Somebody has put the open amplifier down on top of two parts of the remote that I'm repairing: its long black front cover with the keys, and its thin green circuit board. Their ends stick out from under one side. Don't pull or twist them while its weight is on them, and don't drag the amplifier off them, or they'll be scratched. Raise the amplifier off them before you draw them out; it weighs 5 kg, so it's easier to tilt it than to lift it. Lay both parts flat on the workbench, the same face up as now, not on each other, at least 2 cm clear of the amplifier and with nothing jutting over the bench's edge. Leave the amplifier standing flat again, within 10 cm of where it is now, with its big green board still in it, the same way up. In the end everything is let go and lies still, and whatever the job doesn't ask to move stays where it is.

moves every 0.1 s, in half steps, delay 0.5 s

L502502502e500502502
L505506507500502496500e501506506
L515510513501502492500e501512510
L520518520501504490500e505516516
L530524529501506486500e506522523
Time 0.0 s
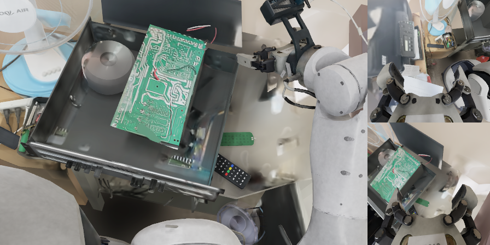C563 R551647370466560572590499544127e567646255 L333638308526558577594503465126e354640203

L539528536502508482500e506528529
L550530543502510480500e507532535
L560530549502512478500e508534541
L573530557502514476500e510536549
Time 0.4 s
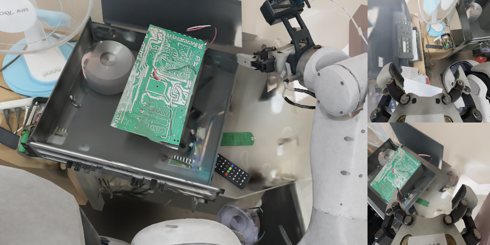C563 R551647370466560572590499544127e567646255 L336641311531556577593498463126e354643206

L587528560502518476500e511536555
L601524563502522476500e513536561
L613520566500524476500e512534567
L627516565500528478500e514532573
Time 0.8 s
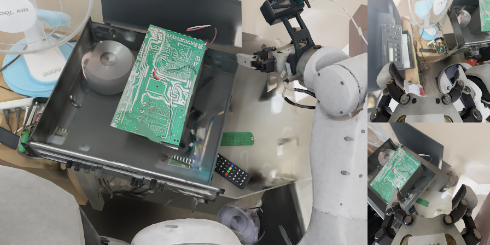C563 R551647370466560572590499544127e567646255 L345646319542551575590488458126e355647212

L641508563502532480500e515530578
L652500555500534482500e517526582
L662494548499536486500e518520588
L669490537501540492500e520514590
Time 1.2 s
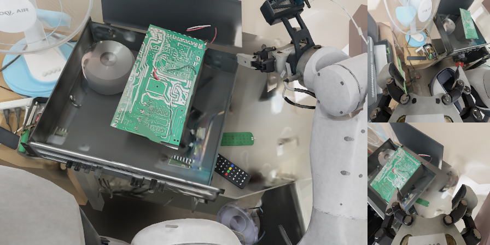C563 R551647370466560572590499544127e567646255 L364652331560543568580474446126e358654223

L675486523503542494500e520508592
L676486509502544500500e520502592
L675486497502544504500e522496594
L670488483503544510500e524490594
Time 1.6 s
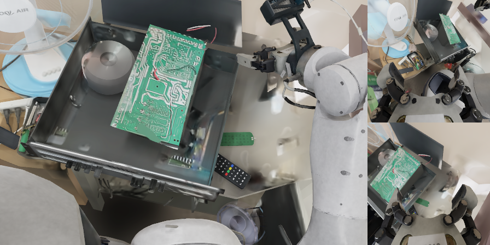C563 R551647370466560572590499544127e567646255 L398653344580534549559465428126e361659242

L661494468505544514500e524484590
L651502455506544519500e523478586
L635514448508542523500e523472582
L620524442510540527500e523468580
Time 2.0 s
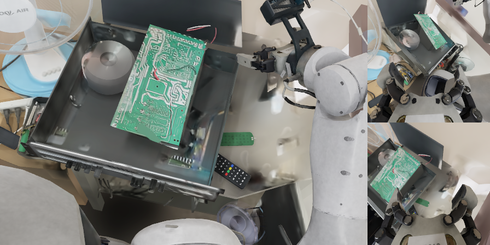C563 R551647370466560572590499544127e567646255 L429651346590534527539466414126e365660257

L602532441511536529500e522464574
L583540443513534531500e522462570
L565550445515532533500e520460564
L549556450517528534500e519458560
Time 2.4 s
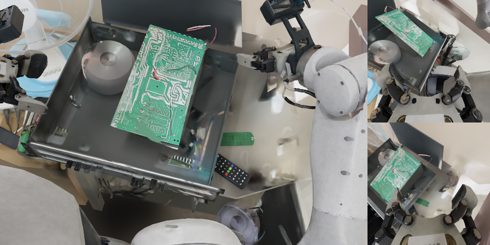C563 R551647370466560572590499544127e567646255 L459651338589545502516473405126e369656275

L532560459517526534500e517458554
L519560468517522534500e518458550
L506560476517518534500e518458544
L497558484515518529500e515462537
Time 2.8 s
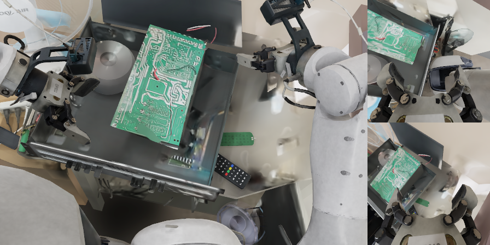C563 R551647370466560572590499544127e567646255 L478661325574566486496484401126e374648290

L491552491516514527500e513464531
L486546499514512523500e512468527
L486538501512510521500e510474521
L486530505511506517500e509478517
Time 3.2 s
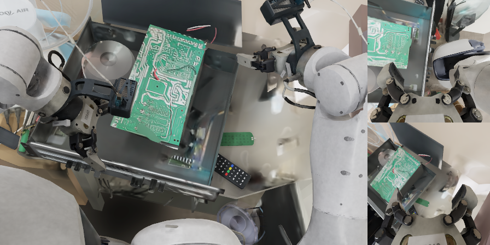C563 R551647370466560572590499544127e567646255 L482671319557581485485492401126e377641298

L490520503509506511500e505484512
L492512503505504507500e501490506
L498504502e502496502
hold
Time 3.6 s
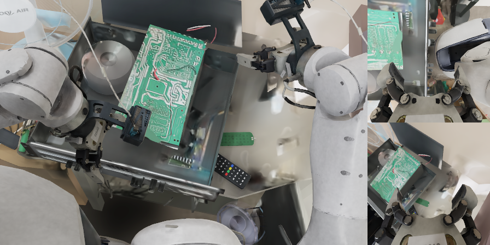C563 R551647370466560572590499544127e567646255 L479681318541591489477498403126e379635304

hold
hold
hold
hold
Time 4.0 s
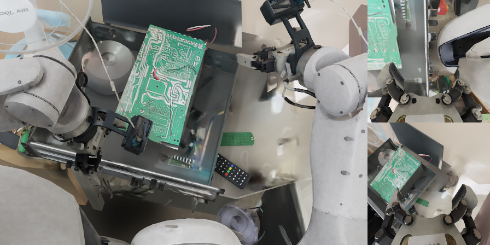C563 R551647370466560572590499544127e567646255 L478683319536593492475501403126e380632305

hold
R496500500e502496500
R486500501496498504500e510486501
R470504501491494507500e522468502
R460510502485492509500e532452505
R456520498479494510500e536438505
R454528494475496510500e539422507
R459540488469500509500e537410511
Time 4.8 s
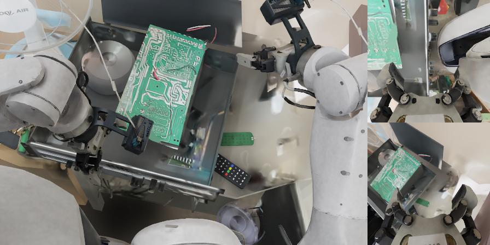C563 R549647370463561571589502545127e569643255 L478683319536593492474501403126e380632306

R467552483461506509500e533400517
R484562479457512508500e526390522
R502570474453520504500e518384526
R525576470452528496500e507382531
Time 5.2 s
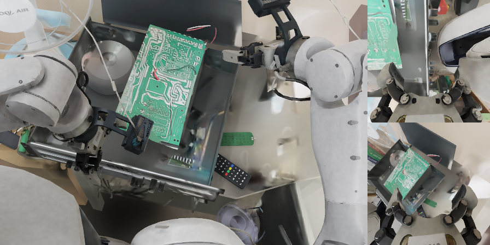C563 R540649370456565562587514547127e574632256 L478683319536593492474501403126e380632306

R543572468455534490500e495386536
R569566464457540486500e485386533
R587552466462544481500e475390536
R600544463466544475500e467400537
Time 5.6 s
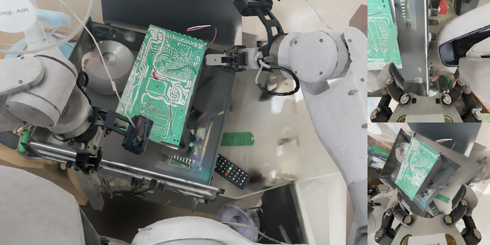C563 R536660365456579543589534528127e579608261 L478683319536593492474501403126e380632306

R604532461472542471500e463412535
R602518463476540472500e459424533
R593506468480536474500e461436531
R582498475486530477500e466450525
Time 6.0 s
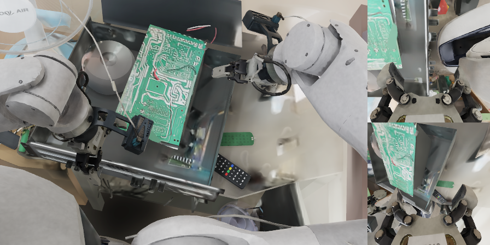C563 R546671360471591530595532496127e577588267 L478683319536593492474501403126e380632306

R562494479492522481500e472464518
R539496485495512488500e483478511
R517500493497504494500e493492505
R504502496
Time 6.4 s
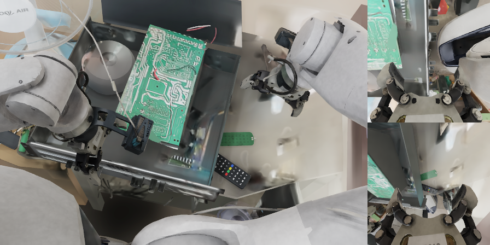C563 R566675354495598519593511464127e571573273 L478683319536593492474501403126e380632306

hold
hold
hold
R500502498500506502500
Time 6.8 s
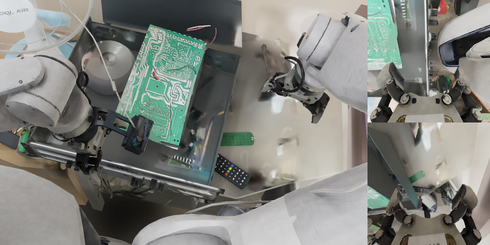C563 R574674351506599515589501454127e566567276 L478683319536593492474501403126e380632306

R499506494500510502500
R495514486500522502495
R490520477498530504495
R486526473497534506492
R488526473498536504495
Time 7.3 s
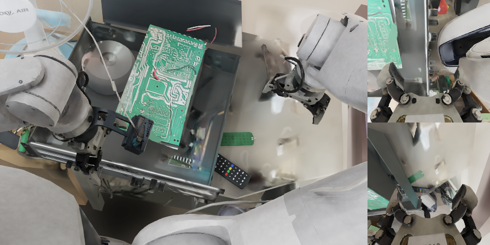C563 R574675351506599514588501453127e567567276 L478683319536593492474501403126e380632306

R489528471498536504493
R486526473497536506495
R486526475497536506492
R486524477497536506495e502504500
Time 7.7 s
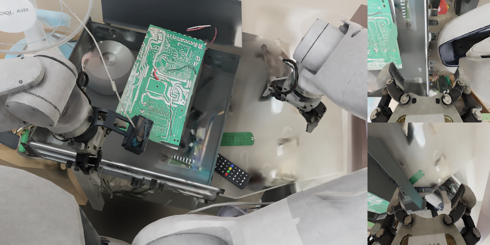C563 R573679346507599511574502433119e569570274 L478683319536593492474501403126e380632306

R484524475499536506493e495494506
R495526469496534502495
R491530465494536503492
R488528473498536504495
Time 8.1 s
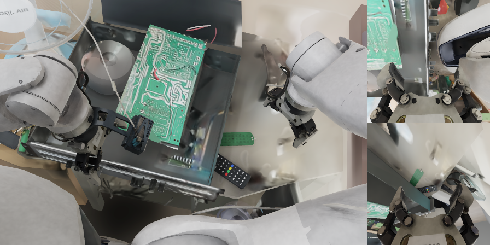C563 R571684341506600507553503415111e572574272 L478683319536593492474501403126e380632306

R486526473498536504493e489484515
R487526471497536506495e478468526
R493528467496534500491
R485532463496536502494
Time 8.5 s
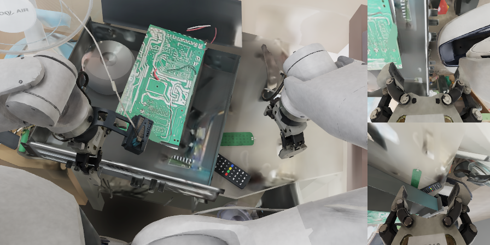C563 R570689336506600504528502404102e572575272 L478683319536593492474501403126e380632306

R475532468498536504491
R475534468500536504494e497500510
R475532468500534504490e497502508
R481526468498528502493
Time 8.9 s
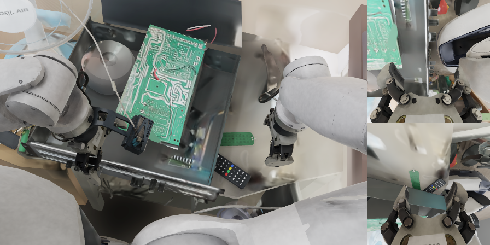C563 R568693332503600503504502400094e572575273 L478683319536593492474501403126e380632306

R484520477498520502500
R486518481498518502494
R487516485498518502495
R487514485500514502500
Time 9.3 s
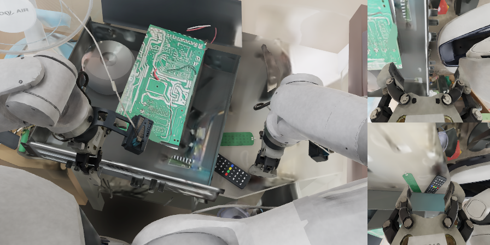C563 R563699326501600502477503403084e572576274 L478683319536593492474501403126e380632306

R489512487500510502500
R489510487498510502500
R491510489500512502500
R491510489500512502500
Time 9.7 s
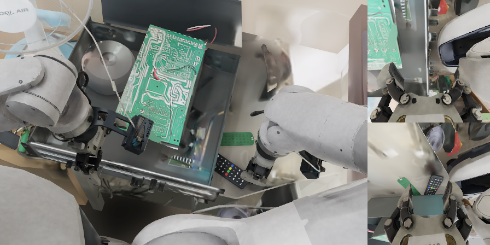C563 R560703323500600502463502407075e572577274 L478683319536593492474501403126e380632306

R493508489500508500500
R496504496
R496502496
hold
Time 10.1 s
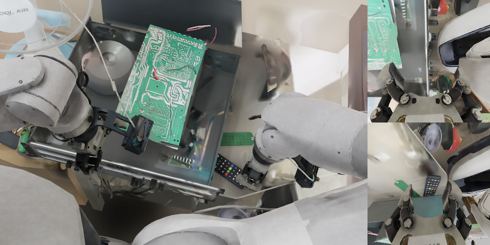C563 R558705321499600502455501411075e573578274 L478683319536593492474501403126e380632306

hold
L502508500500500500460
L504514502500502500460
L506522503500502500460e499476514
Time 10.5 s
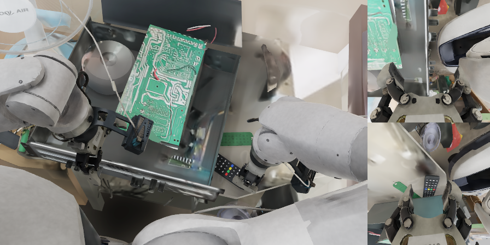C563 R558706320500600502453502412075e573579273 L478683319536593492474501403126e380632306

L504528500500502500460e498470518
L495532506502502502460
L495532506500500502469
L498528502498500502484
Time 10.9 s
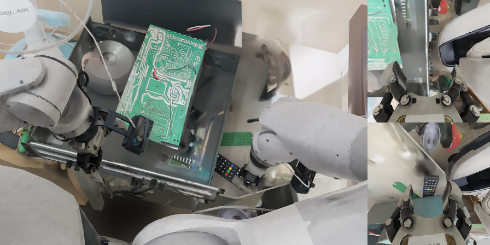C563 R558706320499600502453502412075e573579273 L478684319536593492474501404095e380632306

L500524498498500500494e499488506
L500522498e499486508
L496520504
L496520504502498502494
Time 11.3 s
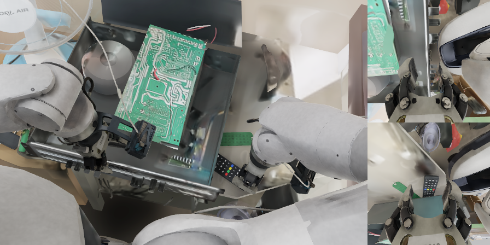C563 R558706320499600502453502412075e573579273 L479690320536593491473501404043e381629308

L498516502500498500494
L500516498
L500514498
L500514498
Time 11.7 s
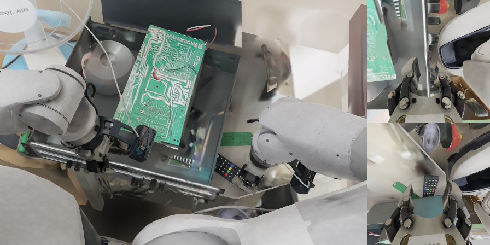C563 R558706320499600502453502412075e573579273 L479694319536593490472501404038e381628308

L500512498
L500512498
L500510498
L500510498
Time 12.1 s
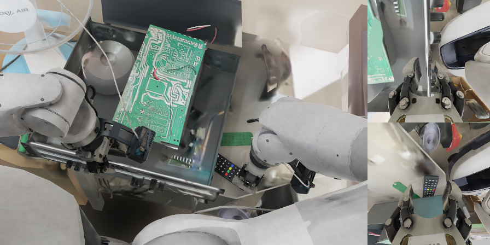C563 R558706320499600502453502412075e573579273 L479697320536593491473501404032e381629308

L500508498
L500508498
L502510498
L502510498
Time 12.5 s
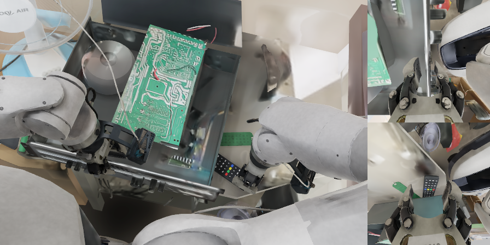C563 R558706320499600502453502412075e573579273 L479699320535593491473501404032e381630307

L500510498
L500510498
L500510498
L500508498
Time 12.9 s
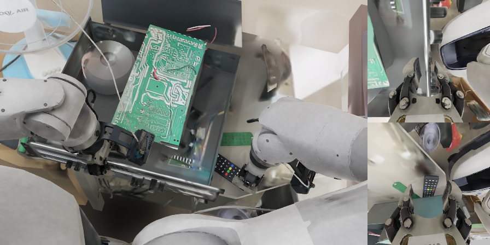C563 R558706320499600502453502412075e573579273 L479700320536593491473501404032e381630307

L500506498500500500468
L502502498500500500468
L502502498500500500481
L502500502500500500491
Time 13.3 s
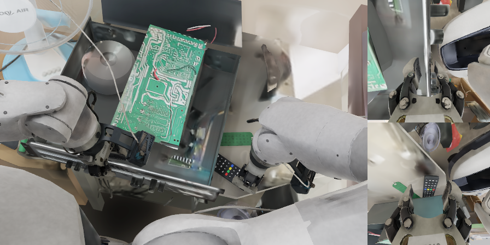C563 R558706320499600502453502412075e573579273 L479702320536593491473501404032e382631307

L502500500500500500491
L502500500502500500491
hold
hold
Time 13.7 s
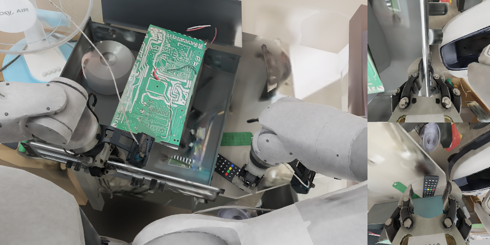C563 R558706320499600502453502412075e573579273 L479703319535593491473500404011e382631306

hold
hold
L504498502
L504494504498500502491
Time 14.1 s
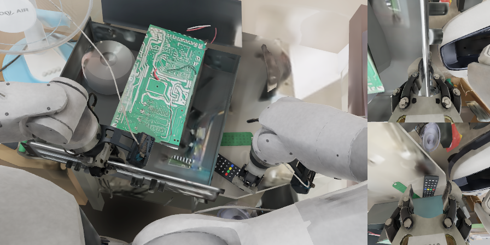C563 R558706320499600502453502412075e573579273 L479703319535593491473500404011e382631307

L506490505
L507486507498500504491
L509480507496500504491
L509478509496500504491
L509474509496500500491
L507470509496500500491
L507466511494500499491
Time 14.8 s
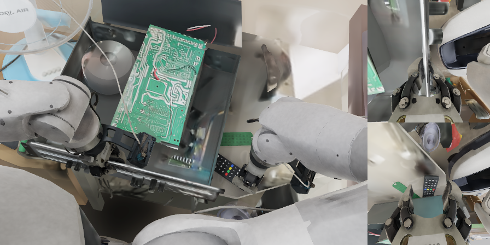C563 R558706320499600502453502412075e573579273 L478702319532594489473498404011e384630307

L509464511494498497491e507468517
L513464513496498498490e506464519
L513466513498500498490
L511474511
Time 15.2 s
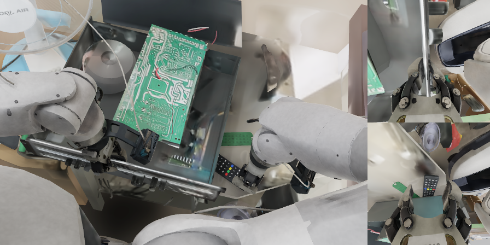C563 R558706320499600502453502412075e573579273 L479700319529594485472493404011e386628309

L511480509
L511484509
L511484509
L511484509
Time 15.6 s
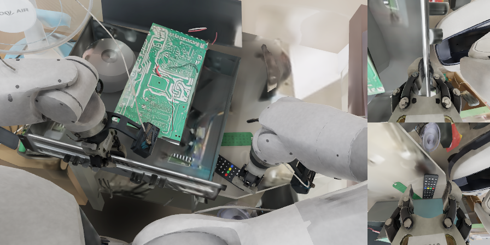C563 R558706320499600502453502412075e573579273 L478696320527594480472488405011e387625310

L511482509
L511482509
L511484509
R498504502500502500485 L511484509
R494508501500506500485 L509486509
R492508501500506500491 L509486507
R492508503500504500500 L509486507
R490510503500506500500 L509486509
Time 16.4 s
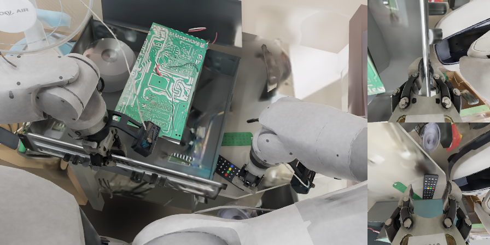C563 R558706320499600502453502412075e574579273 L479695320527594480472488405011e388624311

R492508501e511524489 L509486509
R494508501500504502500e513528487 L509486507
R489508507500506502500 L507488507
R493506507500506500500 L507488507
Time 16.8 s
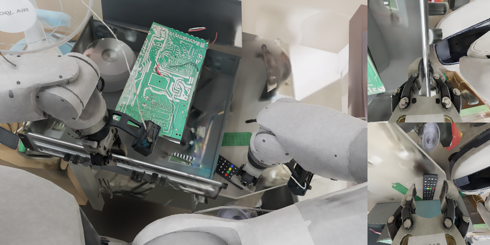C563 R556707320500600502449502414061e574581273 L479695320527594480472488405011e388624311

R493508505502506500500 L509488507
R494510503500506500500 L509488507
R494508501500504500500e509528487 L507488507
R498508504e509528485 L507488507
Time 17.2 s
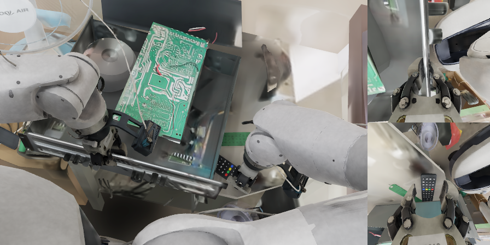C563 R555709320499600501446501416061e576585272 L479695320527594480472488405011e388624311

R498508504 L507488507
R502506504 L509488507
R504508502 L509488507
R504506502 L507488507
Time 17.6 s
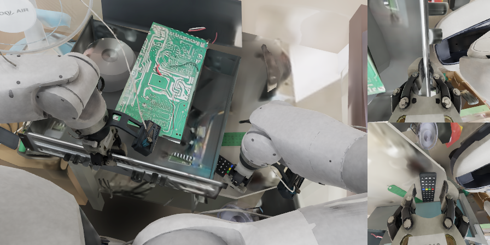C563 R553711320499600501443501418061e577589271 L479695320527594480472488405011e388624311

R502506502e505520490 L507488507
R502506502e505520488 L507488507
R500504504 L507488507
R504502504 L509488507
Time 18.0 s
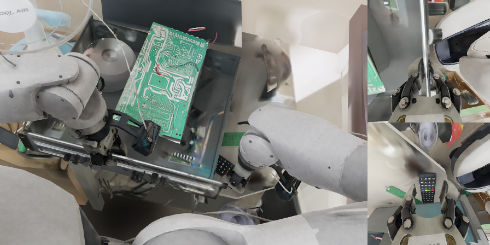C563 R553712321499600502443501418061e578593269 L479695320527594480472488405011e388624311

R504504502 L509488507
R504504502 L507488507
R502504502 L507488507
R502504500e503516490 L507488507
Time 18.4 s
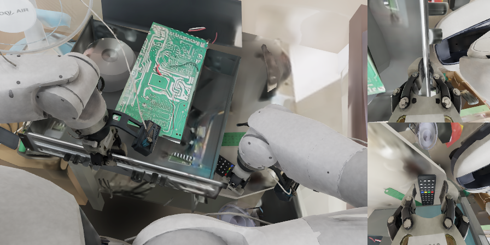C563 R553713321499600502443501418061e579595268 L479695320527594480472488405011e388624311

R502504500e503516490 L507488507
R502504502 L507488507
R500500500 L507488507
R500500500 L507488507
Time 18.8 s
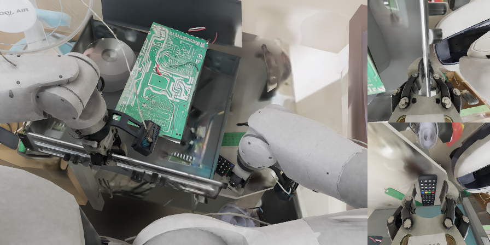C563 R553714321499600502443501418061e579596268 L479695320527594480472488405011e388624311

L507488507
L507488507
R500500500500500500460 L507488507
R500500500500500500460 L507488507
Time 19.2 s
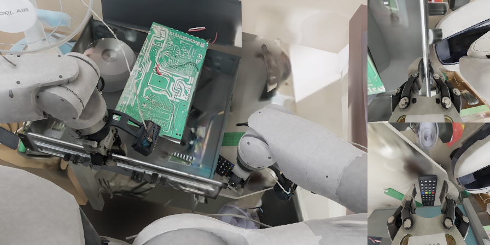C563 R553714321499600502443501418061e579598267 L479695320527594480472488405011e388624311

R504498500500498500460e500504500 L507488507
R502498500500500500460 L507488507
R502498500500500500460 L507488507
R502498502500500500460 L507488507
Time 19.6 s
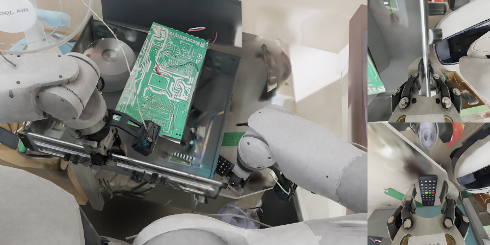C563 R552714321499600502443501418045e579597267 L479695320527594480472488405011e388624311

R502494502 L507488507
R502488502 L507488507
R502490502 L507488507
R500496502 L507488507
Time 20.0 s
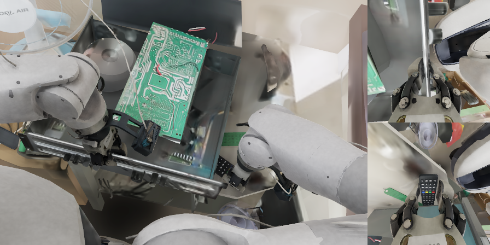C563 R553714320499600502443501418042e579597267 L479695320527594480472488405011e388624311

L507488507
L509488507
L507488507
L507488507
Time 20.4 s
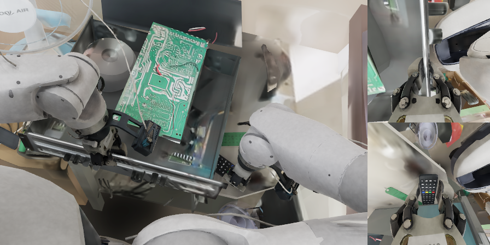C563 R553712321499600502443501418042e579596267 L479695320527594480472488405011e388624311

L507488507
L507488507
L507488507
L509488507
R506500501500498500490 L507488507
R512500503500494500490 L507488507
R530500507500488498490 L507488507
R543500510500484498490 L507488507
R555498513500480498490 L507488507
R563498516500478498490 L507488507
R567498516500478498490 L507488507
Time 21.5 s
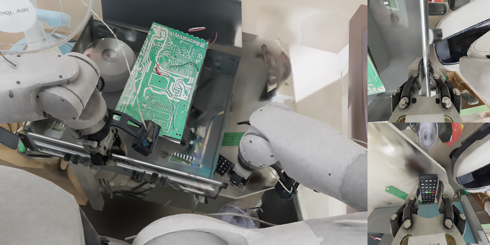C563 R554712321498600502446501416042e579595267 L479695320527594480472488405011e388624311

R565500516500476498490 L507488507
R567500518500472498490 L507488507
R567500520500470498490 L507488507
R567500520500468500490 L507488507
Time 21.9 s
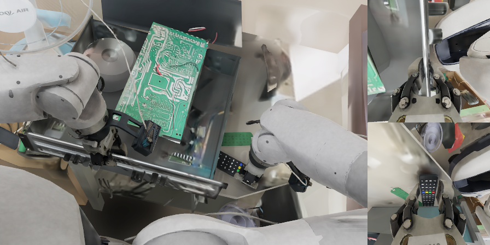C563 R563712324498600502461501408042e579593268 L479695320527594480472488405011e388624311

R566502522500466500490e491490533 L507488507
R566502522500468500490e483478551 L507488507
R500500500500500500490 L507488507
R500500500500500500490 L507488507
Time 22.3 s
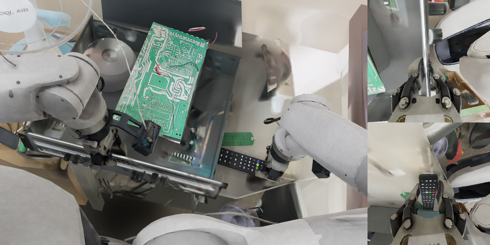C563 R576712327499600501484501401042e579594268 L479695320527594480472488405011e388624311

R507500495 L507488507
L507488507
L507488507
L507488507
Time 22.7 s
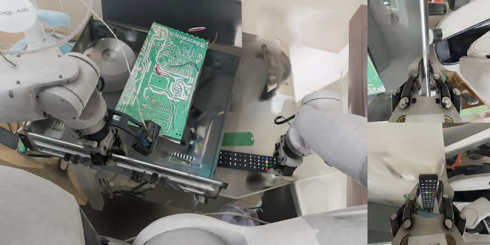C563 R576712330495600503492503400042e578595269 L479695320527594480472488405011e388624311

L507488507
L507488507
L507488507
R504498502 L507488507
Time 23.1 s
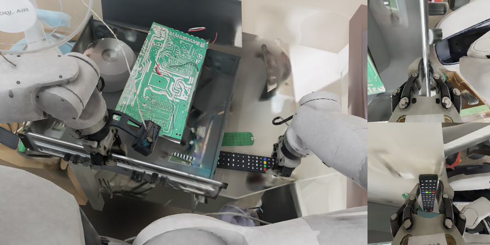C563 R576712329496600503493502400042e578594269 L479695320527594480472488405011e388624311

R506498503498498498490 L507488507
R512494503498496496490e490474527 L507488507
R514494505498494496490e485466535 L507488507
R516496499496494496490 L507488507
R514500497498494498490 L507488507
R516500503500494500490 L507488507
R518500504500496498490e488482527 L507488507
R500500500500500500490 L507488507
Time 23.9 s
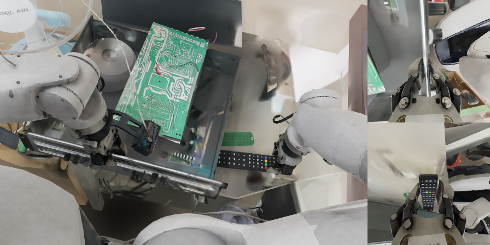C563 R578711330498600502496502400042e577592272 L479695320527594480472488405011e388624311

R500500500500500500490 L507488507
L507488507
L507488507
L507488507
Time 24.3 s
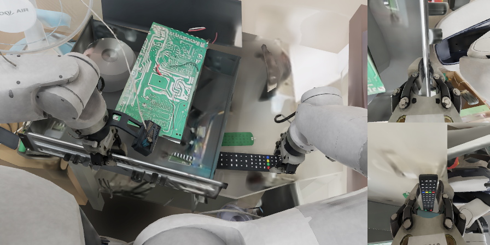C563 R578711331496600502499502400042e576590274 L479695320527594480472488405011e388624311

Re505508492 L507488507
Re505508492 L507488507
L507488507
L507488507
L507488507
R498500500 L507488507
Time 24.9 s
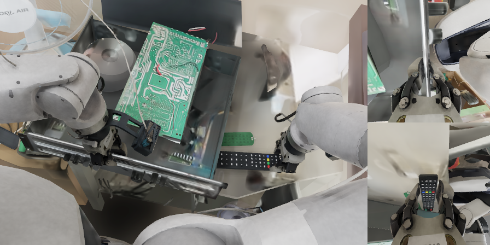C563 R578711330496600502500502400042e575588276 L479695320527594480472488405011e388624311

R494502495 L507488507
R485506491498500498490 L507488507
R475510486e491488515 L507488507
R475510488498498500490e490488517 L507488507
R487512485 L507488507
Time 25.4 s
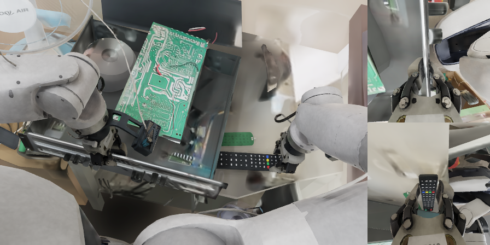C563 R578711331497600502499502400042e575588276 L479695320527594480472488405011e388624311

R491512489 L507488507
R493508493 L507488507
R494504497 L507488507
R494504495 L507488507
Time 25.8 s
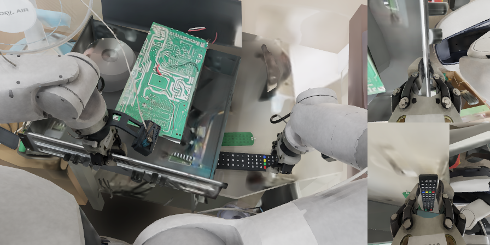C563 R575712330498600502499502400042e575588277 L479695320527594480472488405011e388624311

R494504495500500500524 L507488507
R496502496500500500524 L507488507
R496502498498500502521e495496508 L507488507
R498500498500500500505e495496508 L507488507
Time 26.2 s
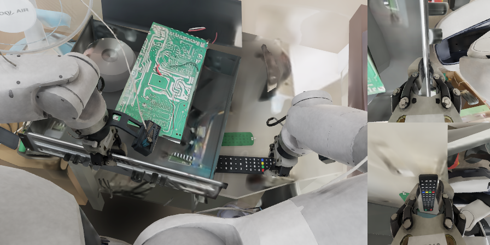C563 R575713329498600502500501400042e574587278 L479695320527594480472488405011e388624311

L507488507
L507488507
L507488507
R496498502 L507488507
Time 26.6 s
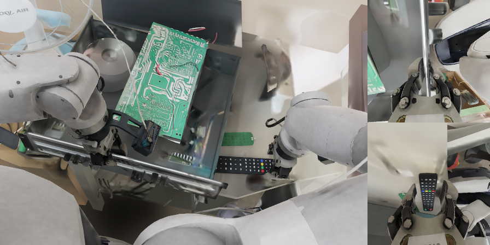C563 R574713328498600501499501400064e574587278 L479695320527594480472488405011e388624311

R494496501 L507488507
R484492501 L507488507
R474488502 L507488507
R462490501 L507488507
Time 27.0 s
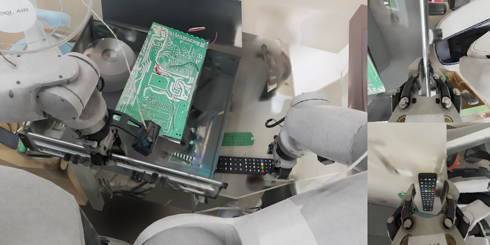C563 R574713328499600502499502400064e574587278 L479695320527594480472488405011e388624311

R454494502 L507488507
R449498504 L507488507
R453500504 L507488507
R464502499 L507488507
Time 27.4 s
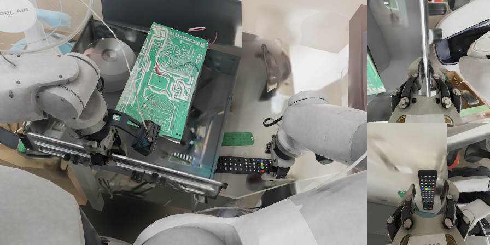C563 R571712328499600501499501400064e574586279 L479695320527594480472488405011e388624311

R472500500 L507488507
R476500500e493494513 L507488507
R480500502e493494513 L507488507
R484500501 L507488507
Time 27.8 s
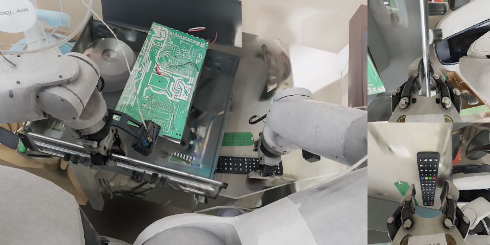C563 R563711329499600502499502400064e573585280 L479695320527594480472488405011e388624311

R484502499 L507488507
R488502499 L507488507
R488500499 L507488507
R488500501 L507488507
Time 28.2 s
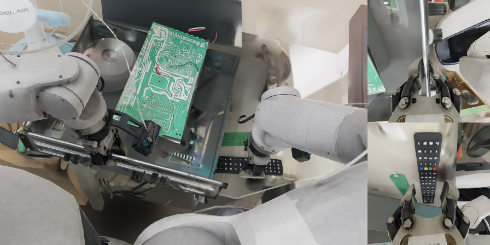C563 R558711329499600502499502400064e572585281 L479695320527594480472488405011e388624311

R488500501 L507488507
R494500499 L507488507
L507488507
L507488507
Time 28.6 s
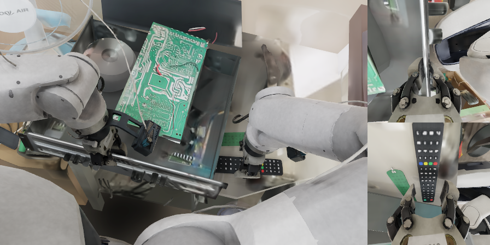C563 R556711329499600502499501400064e572584282 L479695320527594480472488405011e388624311

L507488507
L507488507
L507488507
L507488507
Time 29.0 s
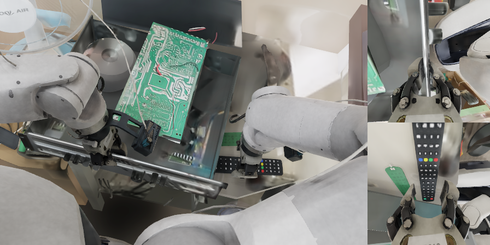C563 R554711329499600502500502400064e571585283 L479695320527594480472488405011e388624311

L507488507
R500504500 L507488507
R500506500 L507488507
R500506502 L507488507
R502506504 L507488507
R502506504 L507488507
R502504502 L507488507
R502504502 L507488507
R502504502 L507488507
R502504502 L507488507
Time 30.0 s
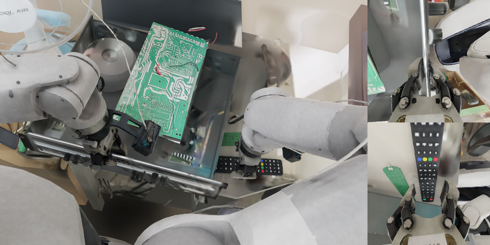C563 R554713329499600501500501400064e571585283 L479695320527594480472488405011e388624311

R502504504 L507488507
R502504504 L507488507
R502504502 L507488507
R502504502 L507488507
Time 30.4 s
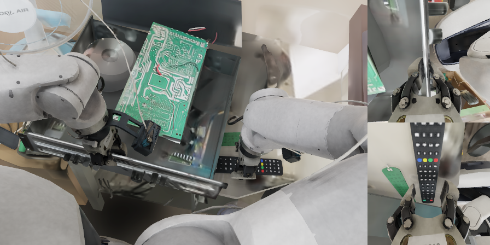C563 R554713329499600501500501400064e571586284 L479695320527594480472488405011e388624311

R502504502 L507488507
R500504502 L507488507
R500500500 L507488507
R500500500500500500495 L507488507
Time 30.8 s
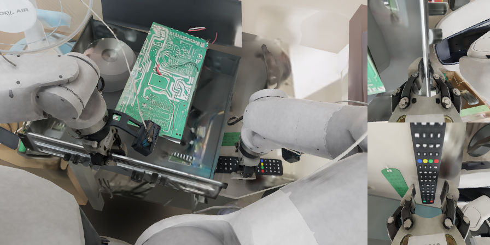C563 R554714329499600501500501400064e571586284 L479695320527594480472488405011e388624311

R500500500500500500495 L507488507
R500498500 L507488507
R500496500 L507488507
L507488507
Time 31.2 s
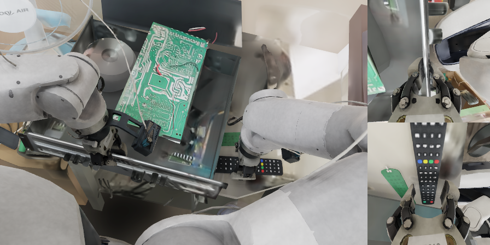C563 R554714329499600501500501400066e571586284 L479695320527594480472488405011e388624311

R500500502500500500460 L507488507
R500500500500500500460 L507488507
R502500500500500500460 L507488507
R502500502500500500460 L507488507
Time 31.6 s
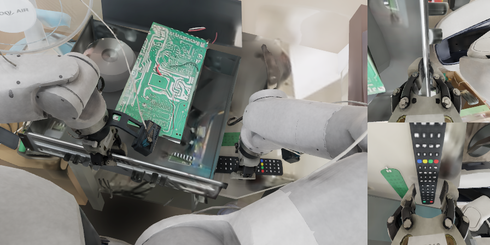C563 R554714329499600501500501400061e571586284 L479695320527594480472488405011e388624311

R500500502500500500460 L507488507
R500500502500500500460 L507488507
R500492500 L507488507
R500484500 L507488507
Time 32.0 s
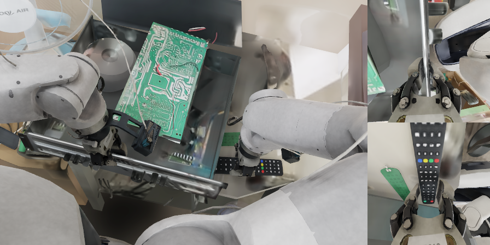C563 R554714329499600501500501400043e571586284 L479695320527594480472488405011e388624311

R500488500 L507488507
R500496500 L507488507
L507488507
L507488507
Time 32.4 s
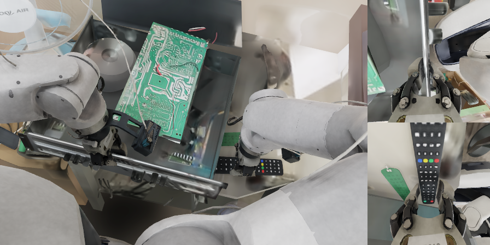C563 R554713329499600501500501400043e571586284 L479695320527594480472488405011e388624311

L507488507
L507488507
L507488507
L507488507
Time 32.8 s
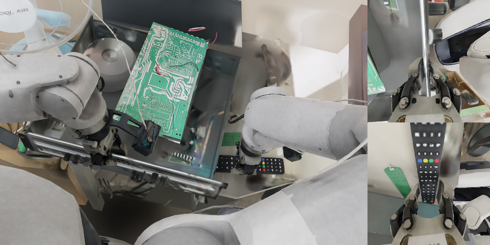C563 R554712329499600501500501400043e571585283 L479695320527594480472488405011e388624311

R504498500500498500490 L507488507
R510498503500496500490 L507488507
R525498510500490500490 L507488507
R539498515500484500490 L507488507
R551498518502482500490 L507488507
R557498519500480500490 L507488507
R556496521500478500490 L507488507
R554498523500476498490 L507488507
R546498524500472498490 L507488507
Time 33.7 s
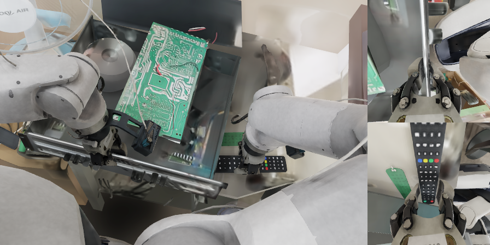C563 R558712330498600501508501400043e571585283 L479695320527594480472488405011e388624311

R540498526500468498490 L507488507
R534498529502466500490 L507488507
R530500529502466500490 L507488507
R530500529500464498490 L507488507
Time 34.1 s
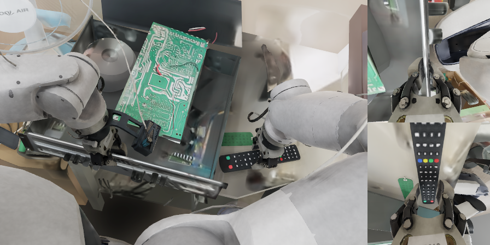C563 R568711334497600500526501403043e570585285 L479695320527594480472488405011e388624311

R527498531500462498490 L507488507
R527500531500464498490 L507488507
R528500529500464498490 L507488507
R524502524500464500490 L507488507
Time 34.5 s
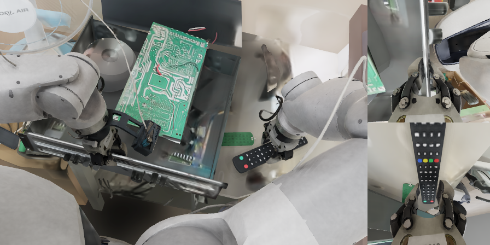C563 R574711340497600500552502415043e567585291 L479695320527594480472488405011e388624311

R520502522500464500490 L507488507
R518504520500464498490 L507488507
R516504521502464498490 L507488507
R514504519500466500490 L507488507
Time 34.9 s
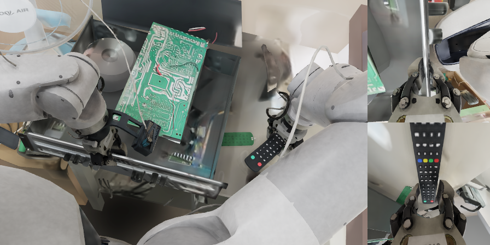C563 R579711344498600500571501430043e564586295 L479695320527594480472488405011e388624311

R513504515500470500490 L507488507
R511504513500478500490 L507488507
R507504511500480500490 L507488507
R509506511500478498490 L507488507
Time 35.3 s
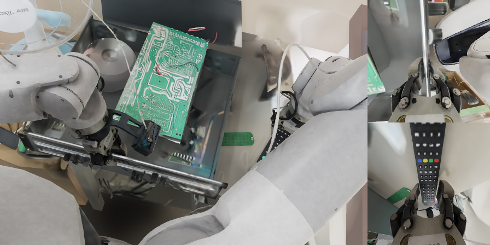C563 R582711348498600499588501452043e561589299 L479695320527594480472488405011e388624311

R505504508502486500490 L507488507
R503504506 L507488507
R503506506500496500490 L507488507
R502506502 L507488507
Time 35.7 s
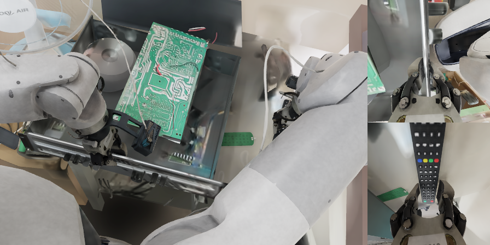C563 R584712350498600498596501471043e559592302 L479695320527594480472488405011e388624311

R502504502 L507488507
L507488507
L507488507
L507488507
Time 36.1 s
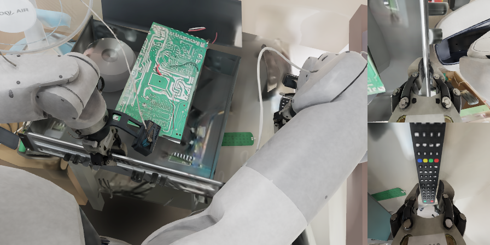C563 R585713351498600498597502476043e559593303 L479695320527594480472488405011e388624311

L507488507
L507488507
L507488507
L507488507
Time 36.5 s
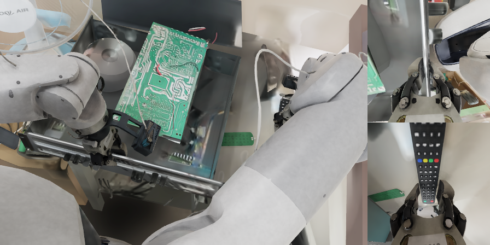C563 R585714351498600498597501477043e558594303 L479695320527594480472488405011e388624311

L507488507
R498500500500500500515 L507488507
R498500500500500500515 L507488507
R500500500500500500513 L507488507
L507488507
L507488507
L507488507
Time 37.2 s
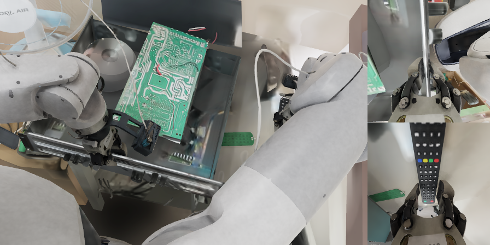C563 R585713351498600498597501477049e558594303 L479695320527594480472488405011e388624311

L507488507
R500494500 L507488507
R500488500 L507488507
R498478498500504500500 L507488507
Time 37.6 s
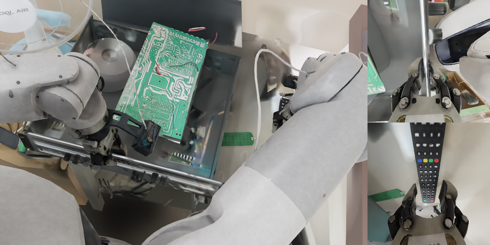C563 R585713351498600498597501477057e558593303 L479695320527594480472488405011e388624311

R496472498500506500500 L507488507
R486476497500516500500 L507488507
R478484494500526500500 L507488507
R470492493500532500500 L507488507
R468496493500534500500 L507488507
R464498493500534500500 L507488507
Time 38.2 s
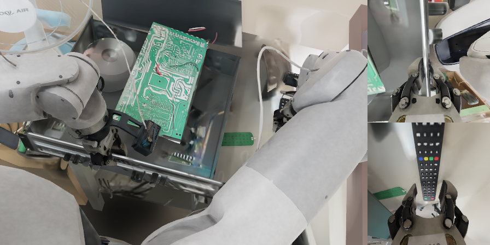C563 R584710352498600499597502475057e559591302 L479695320527594480472488405011e388624311

R464498495500534502500 L507488507
R464498495500534502500 L507488507
R466498495502534500500 L507488507
R466498495502534500500 L507488507
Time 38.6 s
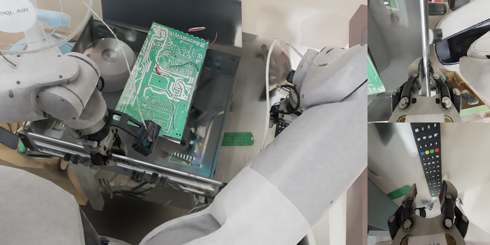C563 R578708350499600499587501450057e559586301 L479695320527594480472488405011e388624311

R468498495500534502500 L507488507
R472500498500534502500 L507488507
R476502498500536502500e518508481 L507488507
R476502496500536502500e520510480 L507488507
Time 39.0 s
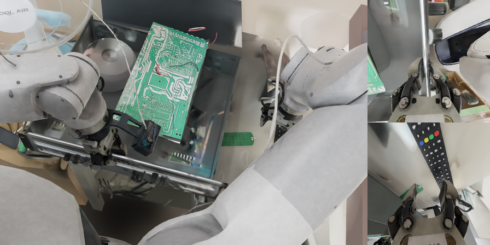C563 R573708350499600500573501432057e560585299 L479695320527594480472488405011e388624311

R474502498502534502500 L507488507
R474500498502534500500 L507488507
R476502496500534500500 L507488507
R476502496500532502500 L507488507
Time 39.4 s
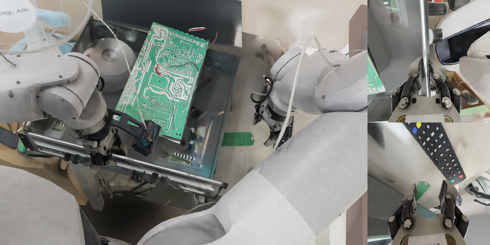C563 R568708349499600499553500415057e562584297 L479695320527594480472488405011e388624311

R478502496500530502500 L507488507
R484502495500520500500e489490509 L507488507
R488504497500512500500e485486515 L507488507
R494504495500510498500 L507488507
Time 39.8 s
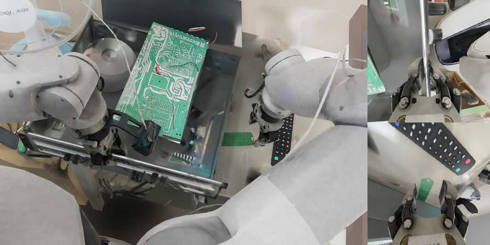C563 R563708348498600501526501403057e565586294 L479695320527594480472488405011e388624311

R492506495500512498500 L507488507
R492506495498508500500 L507488507
R492506499 L507488507
R494506499 L507488507
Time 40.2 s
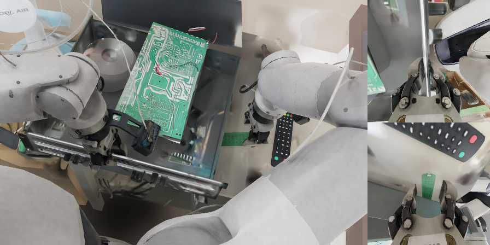C563 R560708348497600501513502401057e565585294 L479695320527594480472488405011e388624311

L507488507
Re493494507 L507488507
Re493494507 L507488507
L507488507
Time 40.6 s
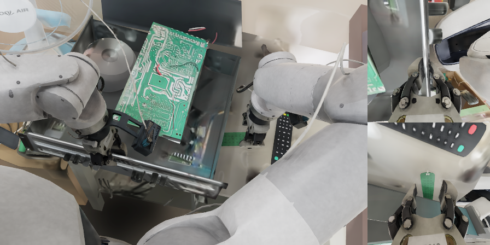C563 R559709347498600501507501400057e564585295 L479695320527594480472488405011e388624311

L507488507
L507488507
L507488507
L507488507
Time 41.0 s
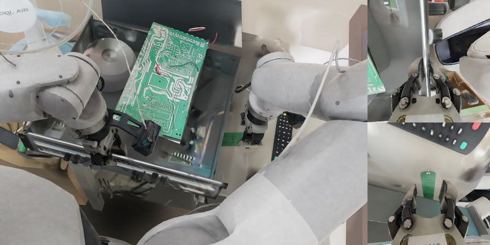C563 R558710347498600501507501400057e563585296 L479695320527594480472488405011e388624311

L507488507
L507488507
R496504502500502500495 L507488507
R492508501500502500495 L507488507
R494508501 L507488507
R496506504 L507488507
R496506504 L507488507
R498506504 L507488507
R500506502 L507488507
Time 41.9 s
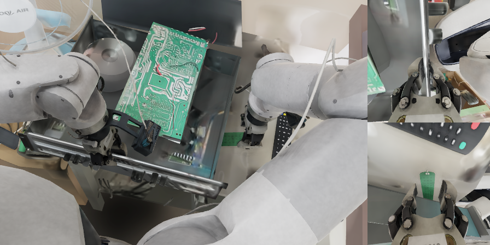C563 R558711347498600501506501400053e562585297 L479695320527594480472488405011e388624311

R500506502 L507488507
R500504502 L507488507
R500504504 L507488507
R500504504 L507488507
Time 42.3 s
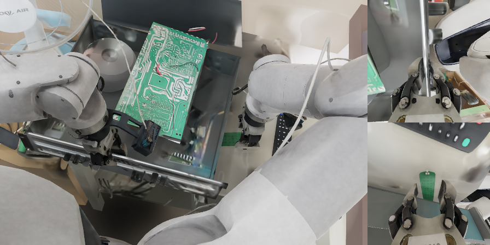C563 R557712347498600500506501400053e562586298 L479695320527594480472488405011e388624311

R500504502 L507488507
L507488507
R500502504 L507488507
R500504504 L507488507
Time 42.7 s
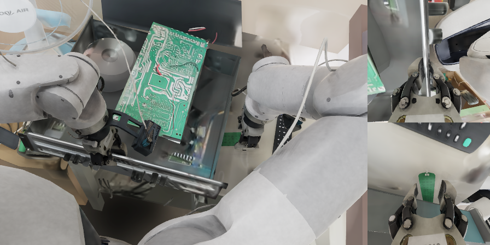C563 R557713347498600500506501400053e562587298 L479695320527594480472488405011e388624311

R500504504 L507488507
R500500500 L507488507
R500500500 L507488507
L507488507
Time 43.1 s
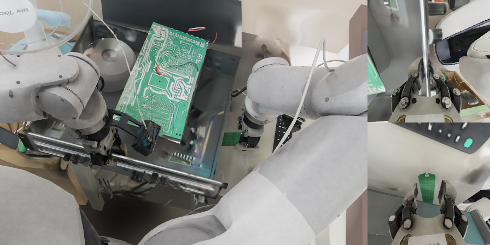C563 R557714347498600500506501400053e562587298 L479695320527594480472488405011e388624311

L507488507
L507488507
R500502500 L507488507
R500502500500500500460 L507488507
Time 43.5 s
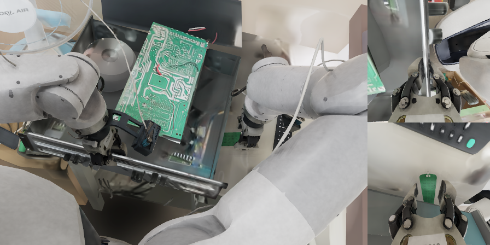C563 R557714348498600501506501400052e561587299 L479695320527594480472488405011e388624311

R500502500500500500460 L507488507
R500500498500500500461 L507488507
R500500498500500500469 L507488507
R500500498500500500469 L507488507
R500500498500500500469 L507488507
R500492498 L507488507
R500486500 L507488507
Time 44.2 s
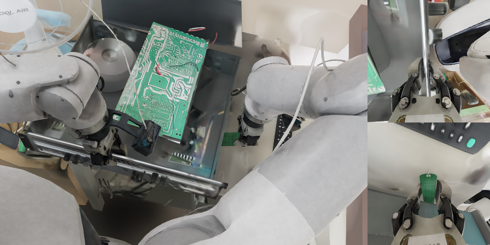C563 R557714348498600501506501400032e562587298 L479695320527594480472488405011e388624311

R500488502 L507488507
R500494502 L507488507
L507488507
L507488507
L507488507
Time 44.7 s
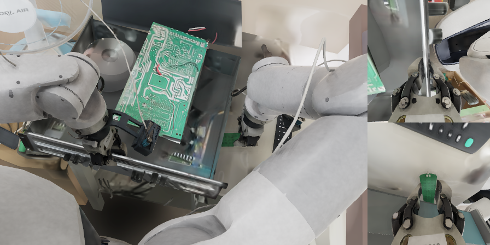C563 R557713347498600501506501400032e562587298 L479695320527594480472488405011e388624311

L507488507
L507488507
L507488507
R502500502500496500490 L507488507
R504500502500494500490 L507488507
R511500507500486500490 L507488507
R515500509500478500490 L507488507
R521500512500472498490 L507488507
R521500514500470498490 L507488507
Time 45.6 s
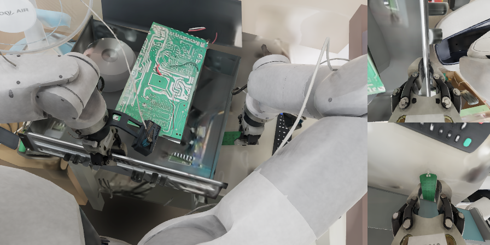C563 R557712347498600501507501400032e562586298 L479695320527594480472488405011e388624311

R521500516500468500490 L507488507
R519502514500468500490 L507488507
R517502514500468498490 L507488507
R513502513500468498490 L507488507
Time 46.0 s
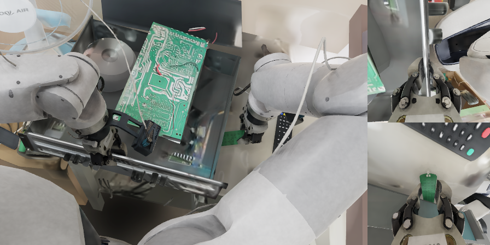C563 R559712349498600501522501402032e561586299 L479695320527594480472488405011e388624311

R509500515500468498490 L507488507
R509500515498468500490 L507488507
R509502515498468500490 L507488507
R511502515500468498490 L507488507
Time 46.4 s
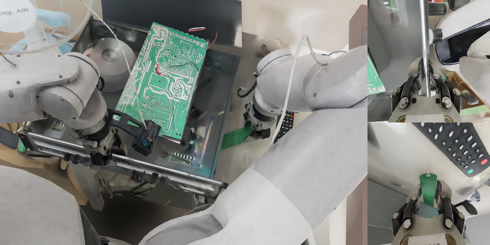C563 R562712352497600501544502410032e559587301 L479695320527594480472488405011e388624311

R509502513500468498490 L507488507
R509500513498468498490 L507488507
R509502513498468498490 L507488507
R507502515500468500490 L507488507
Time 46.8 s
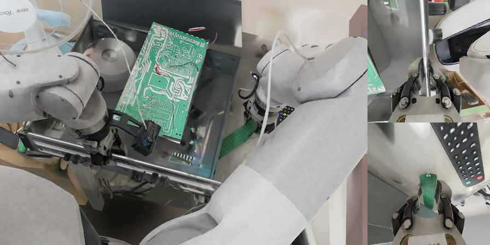C563 R563712355497600500564502423032e556587304 L479695320527594480472488405011e388624311

R507502513500468500490 L507488507
R509500513498468498490 L507488507
R509500513498470498490 L507488507
R509502513500470498490 L507488507
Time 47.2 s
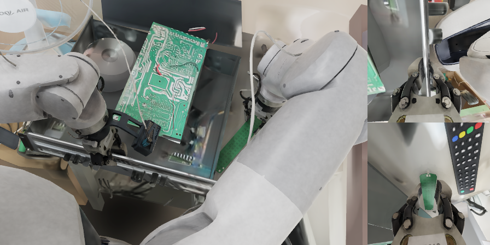C563 R564712358498600500580502440032e553588307 L479695320527594480472488405011e388624311

R507502507498480498490 L507488507
R506504505498486498490 L507488507
R505504508500482498490 L507488507
R504506504498486500490 L507488507
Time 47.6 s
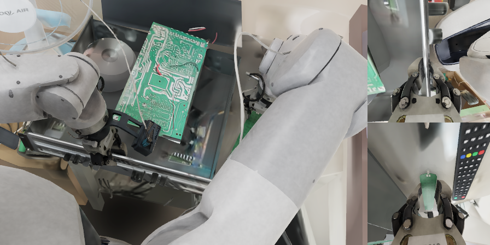C563 R565712361497600499591502459032e551590309 L479695320527594480472488405011e388624311

R504506502498492500490 L507488507
R502506500 L507488507
R500504500 L507488507
L507488507
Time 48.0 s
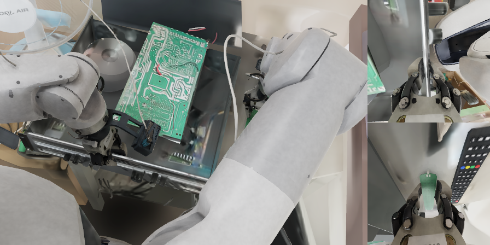C563 R565712362498600499596502472032e549591310 L479695320527594480472488405011e388624311

L507488507
L507488507
L507488507
L507488507
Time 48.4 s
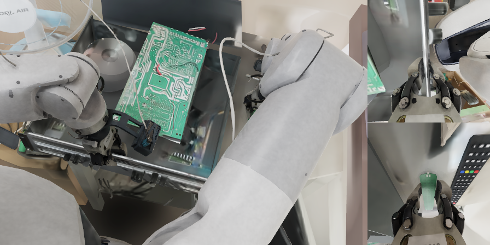C563 R566713362498600499597502475032e549593311 L479695320527594480472488405011e388624311

L507488507
L507488507
L507488507
R498500500500500500517 L507488507
R500500500500500500517 L507488507
R500500500500500500514 L507488507
L507488507
L507488507
L507488507
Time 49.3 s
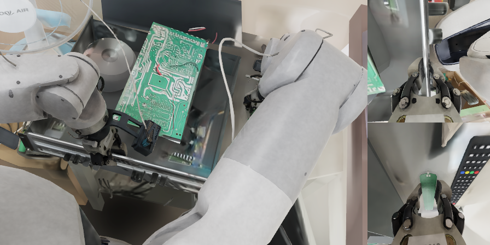C563 R566713362498600499597501475033e549593311 L479695320527594480472488405011e388624311

L507488507
R500494500 L507488507
R500488500 L507488507
R500472496502502498500 L507488507
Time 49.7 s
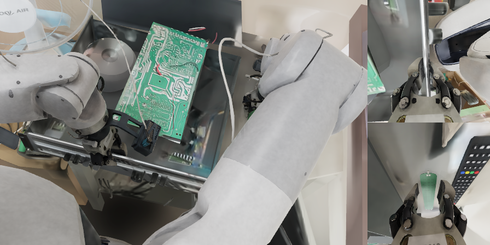C563 R566713362498600499597501475048e549592311 L479695320527594480472488405011e388624311

R503462492 L507488507
R504448480508500499500 L507488507
R509442469514500497500 L507488507
R510436455518502498500 L507488507
R509434449520502496500 L507488507
R507438448518502496500 L507488507
R504442452516500497500 L507488507
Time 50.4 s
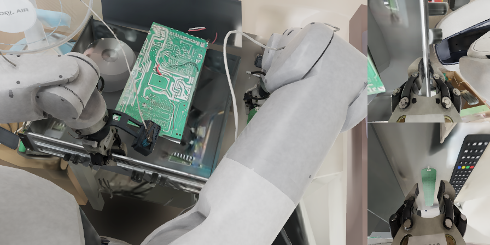C563 R566706361500600502597501476048e551584307 L479695320527594480472488405011e388624311

R505458464512500499500 L507488507
R504474474508502501500e512474459 L507488507
R501488488 L507488507
R500496496 L507488507
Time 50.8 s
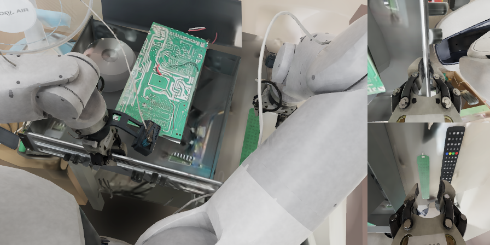C563 R568692352504598517597500476048e555568294 L479695320527594480472488405011e388624311

L507488507
L507488507
L507488507
L507488507
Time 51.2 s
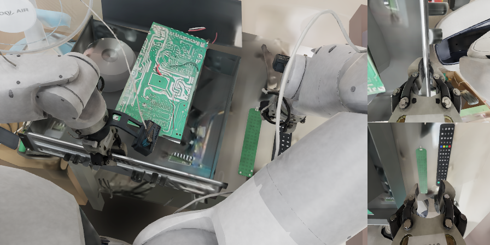C563 R569687348504597522597501475048e557562287 L479695320527594480472488405011e388624311

L507488507
L507488507
L507488507
L507492507
L507494507
L508500505505498494491
L508506503507498495491
L506502501e496490504
L506502501502500496491e497488506
L504502500504500496491
L504502500
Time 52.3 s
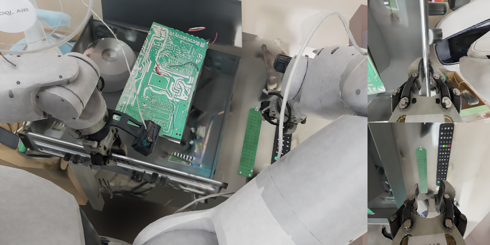C563 R569687348504597522597502475048e557562286 L479696321528594482473490404011e387624311

L506502501504500496491
L506504501
L504502498504500496491
L506500501
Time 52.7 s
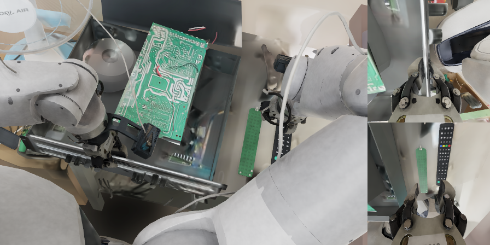C563 R569687348504597522597502475048e557562286 L479698320529594484472492404011e387624311

L506500501
L506500501
L506500501502500496491
L506498501
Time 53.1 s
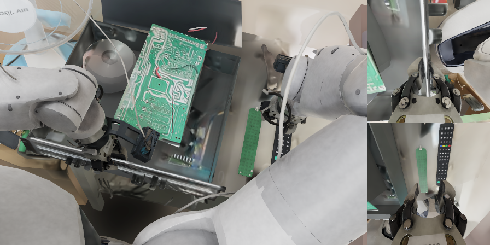C563 R569687348504597522597502475048e557562286 L479700320530595487472495404011e386624311

L506498501
L506500501502498496491
L506500501
L506498501502500496491
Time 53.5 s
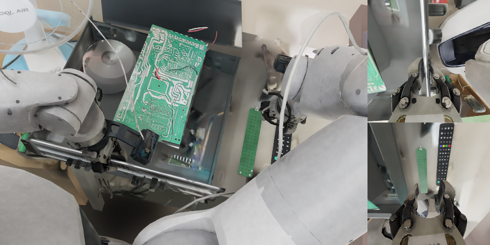C563 R569687348504597522597502475048e557562286 L479702320530595487472496404011e386625310

L504500498
L504500498
L504502498502500498491
L502506498
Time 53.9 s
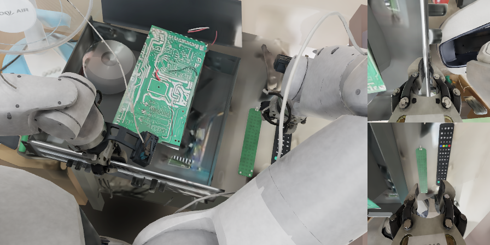C563 R569687348504597522597502475048e557562286 L479703320530595489472497404011e385625310

L502506496
L502504498
L502504496
L502504496
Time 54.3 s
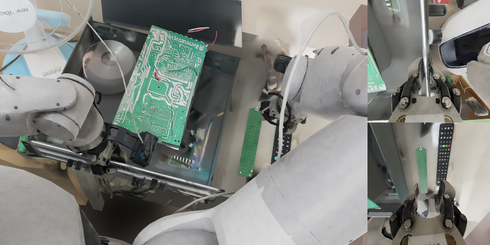C563 R569687348504597522597502475048e557562286 L479702320531595490473498404011e385626310

L502504498
L502506498
L502504496
L502504496
L502504496502500498527
L502504498502500498527
L498506496500500500521
L496508496498500500505
L496506496
L496504500
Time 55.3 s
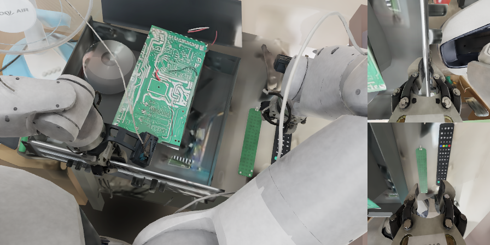C563 R569687348504597522597502475048e557562286 L480702320532594491473500404023e385626310

hold
L498492500
L500484500
L500460500
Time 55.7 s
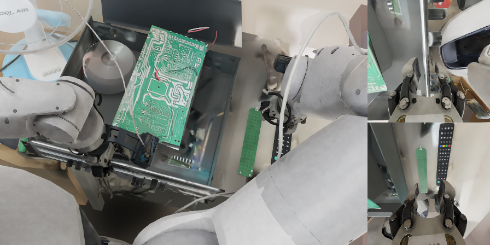C563 R569687348504597522597502475048e557562286 L480703319532594491473500404036e385626310

L502444502
L497434506
L491432507502500496500
L477434510501500492500
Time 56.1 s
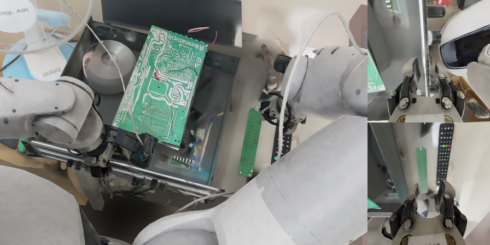C563 R569687348504597522597502475048e557562286 L479702319532594490473499404036e384625310

L467438511501502488500
L469454511501502490500
L479466506501500492500
L492482501
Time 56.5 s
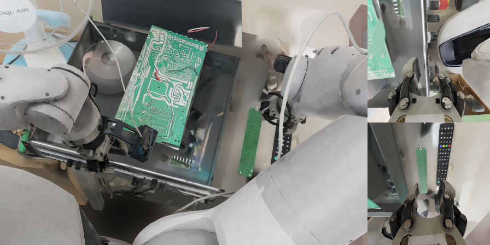C563 R569687348504597522597502475048e557562286 L477689319533594490473499404036e379621311

L500492500
L502496498
L502496500
hold
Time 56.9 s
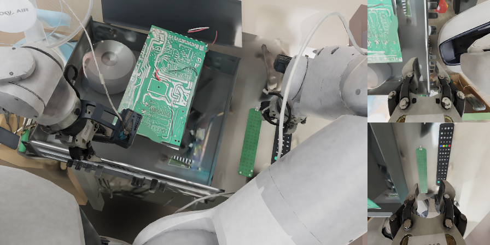C563 R569687348504597522597502475048e557562286 L472681321538592490472501404036e373618311

hold
hold
hold
hold
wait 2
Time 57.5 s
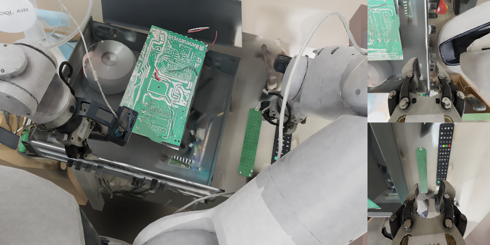C563 R569687348504597522597502475048e557562286 L472680321539592490473502404036e371617311

hold
hold
hold
hold
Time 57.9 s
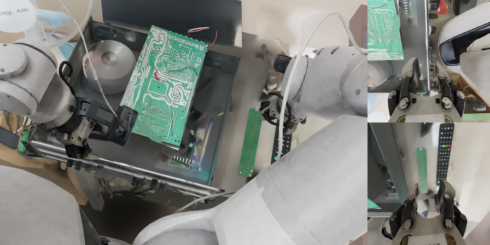C563 R569687348504597522597502475048e557562286 L472680321539592490473502404036e371617311

hold
hold
hold
hold
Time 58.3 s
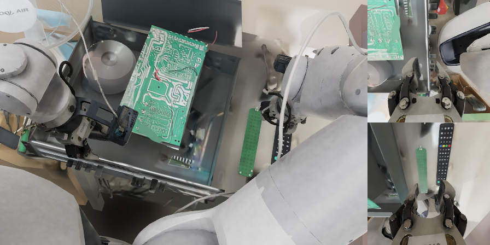C563 R569687348504597522597502475048e557562286 L472680321539592490473502404036e371617311

done
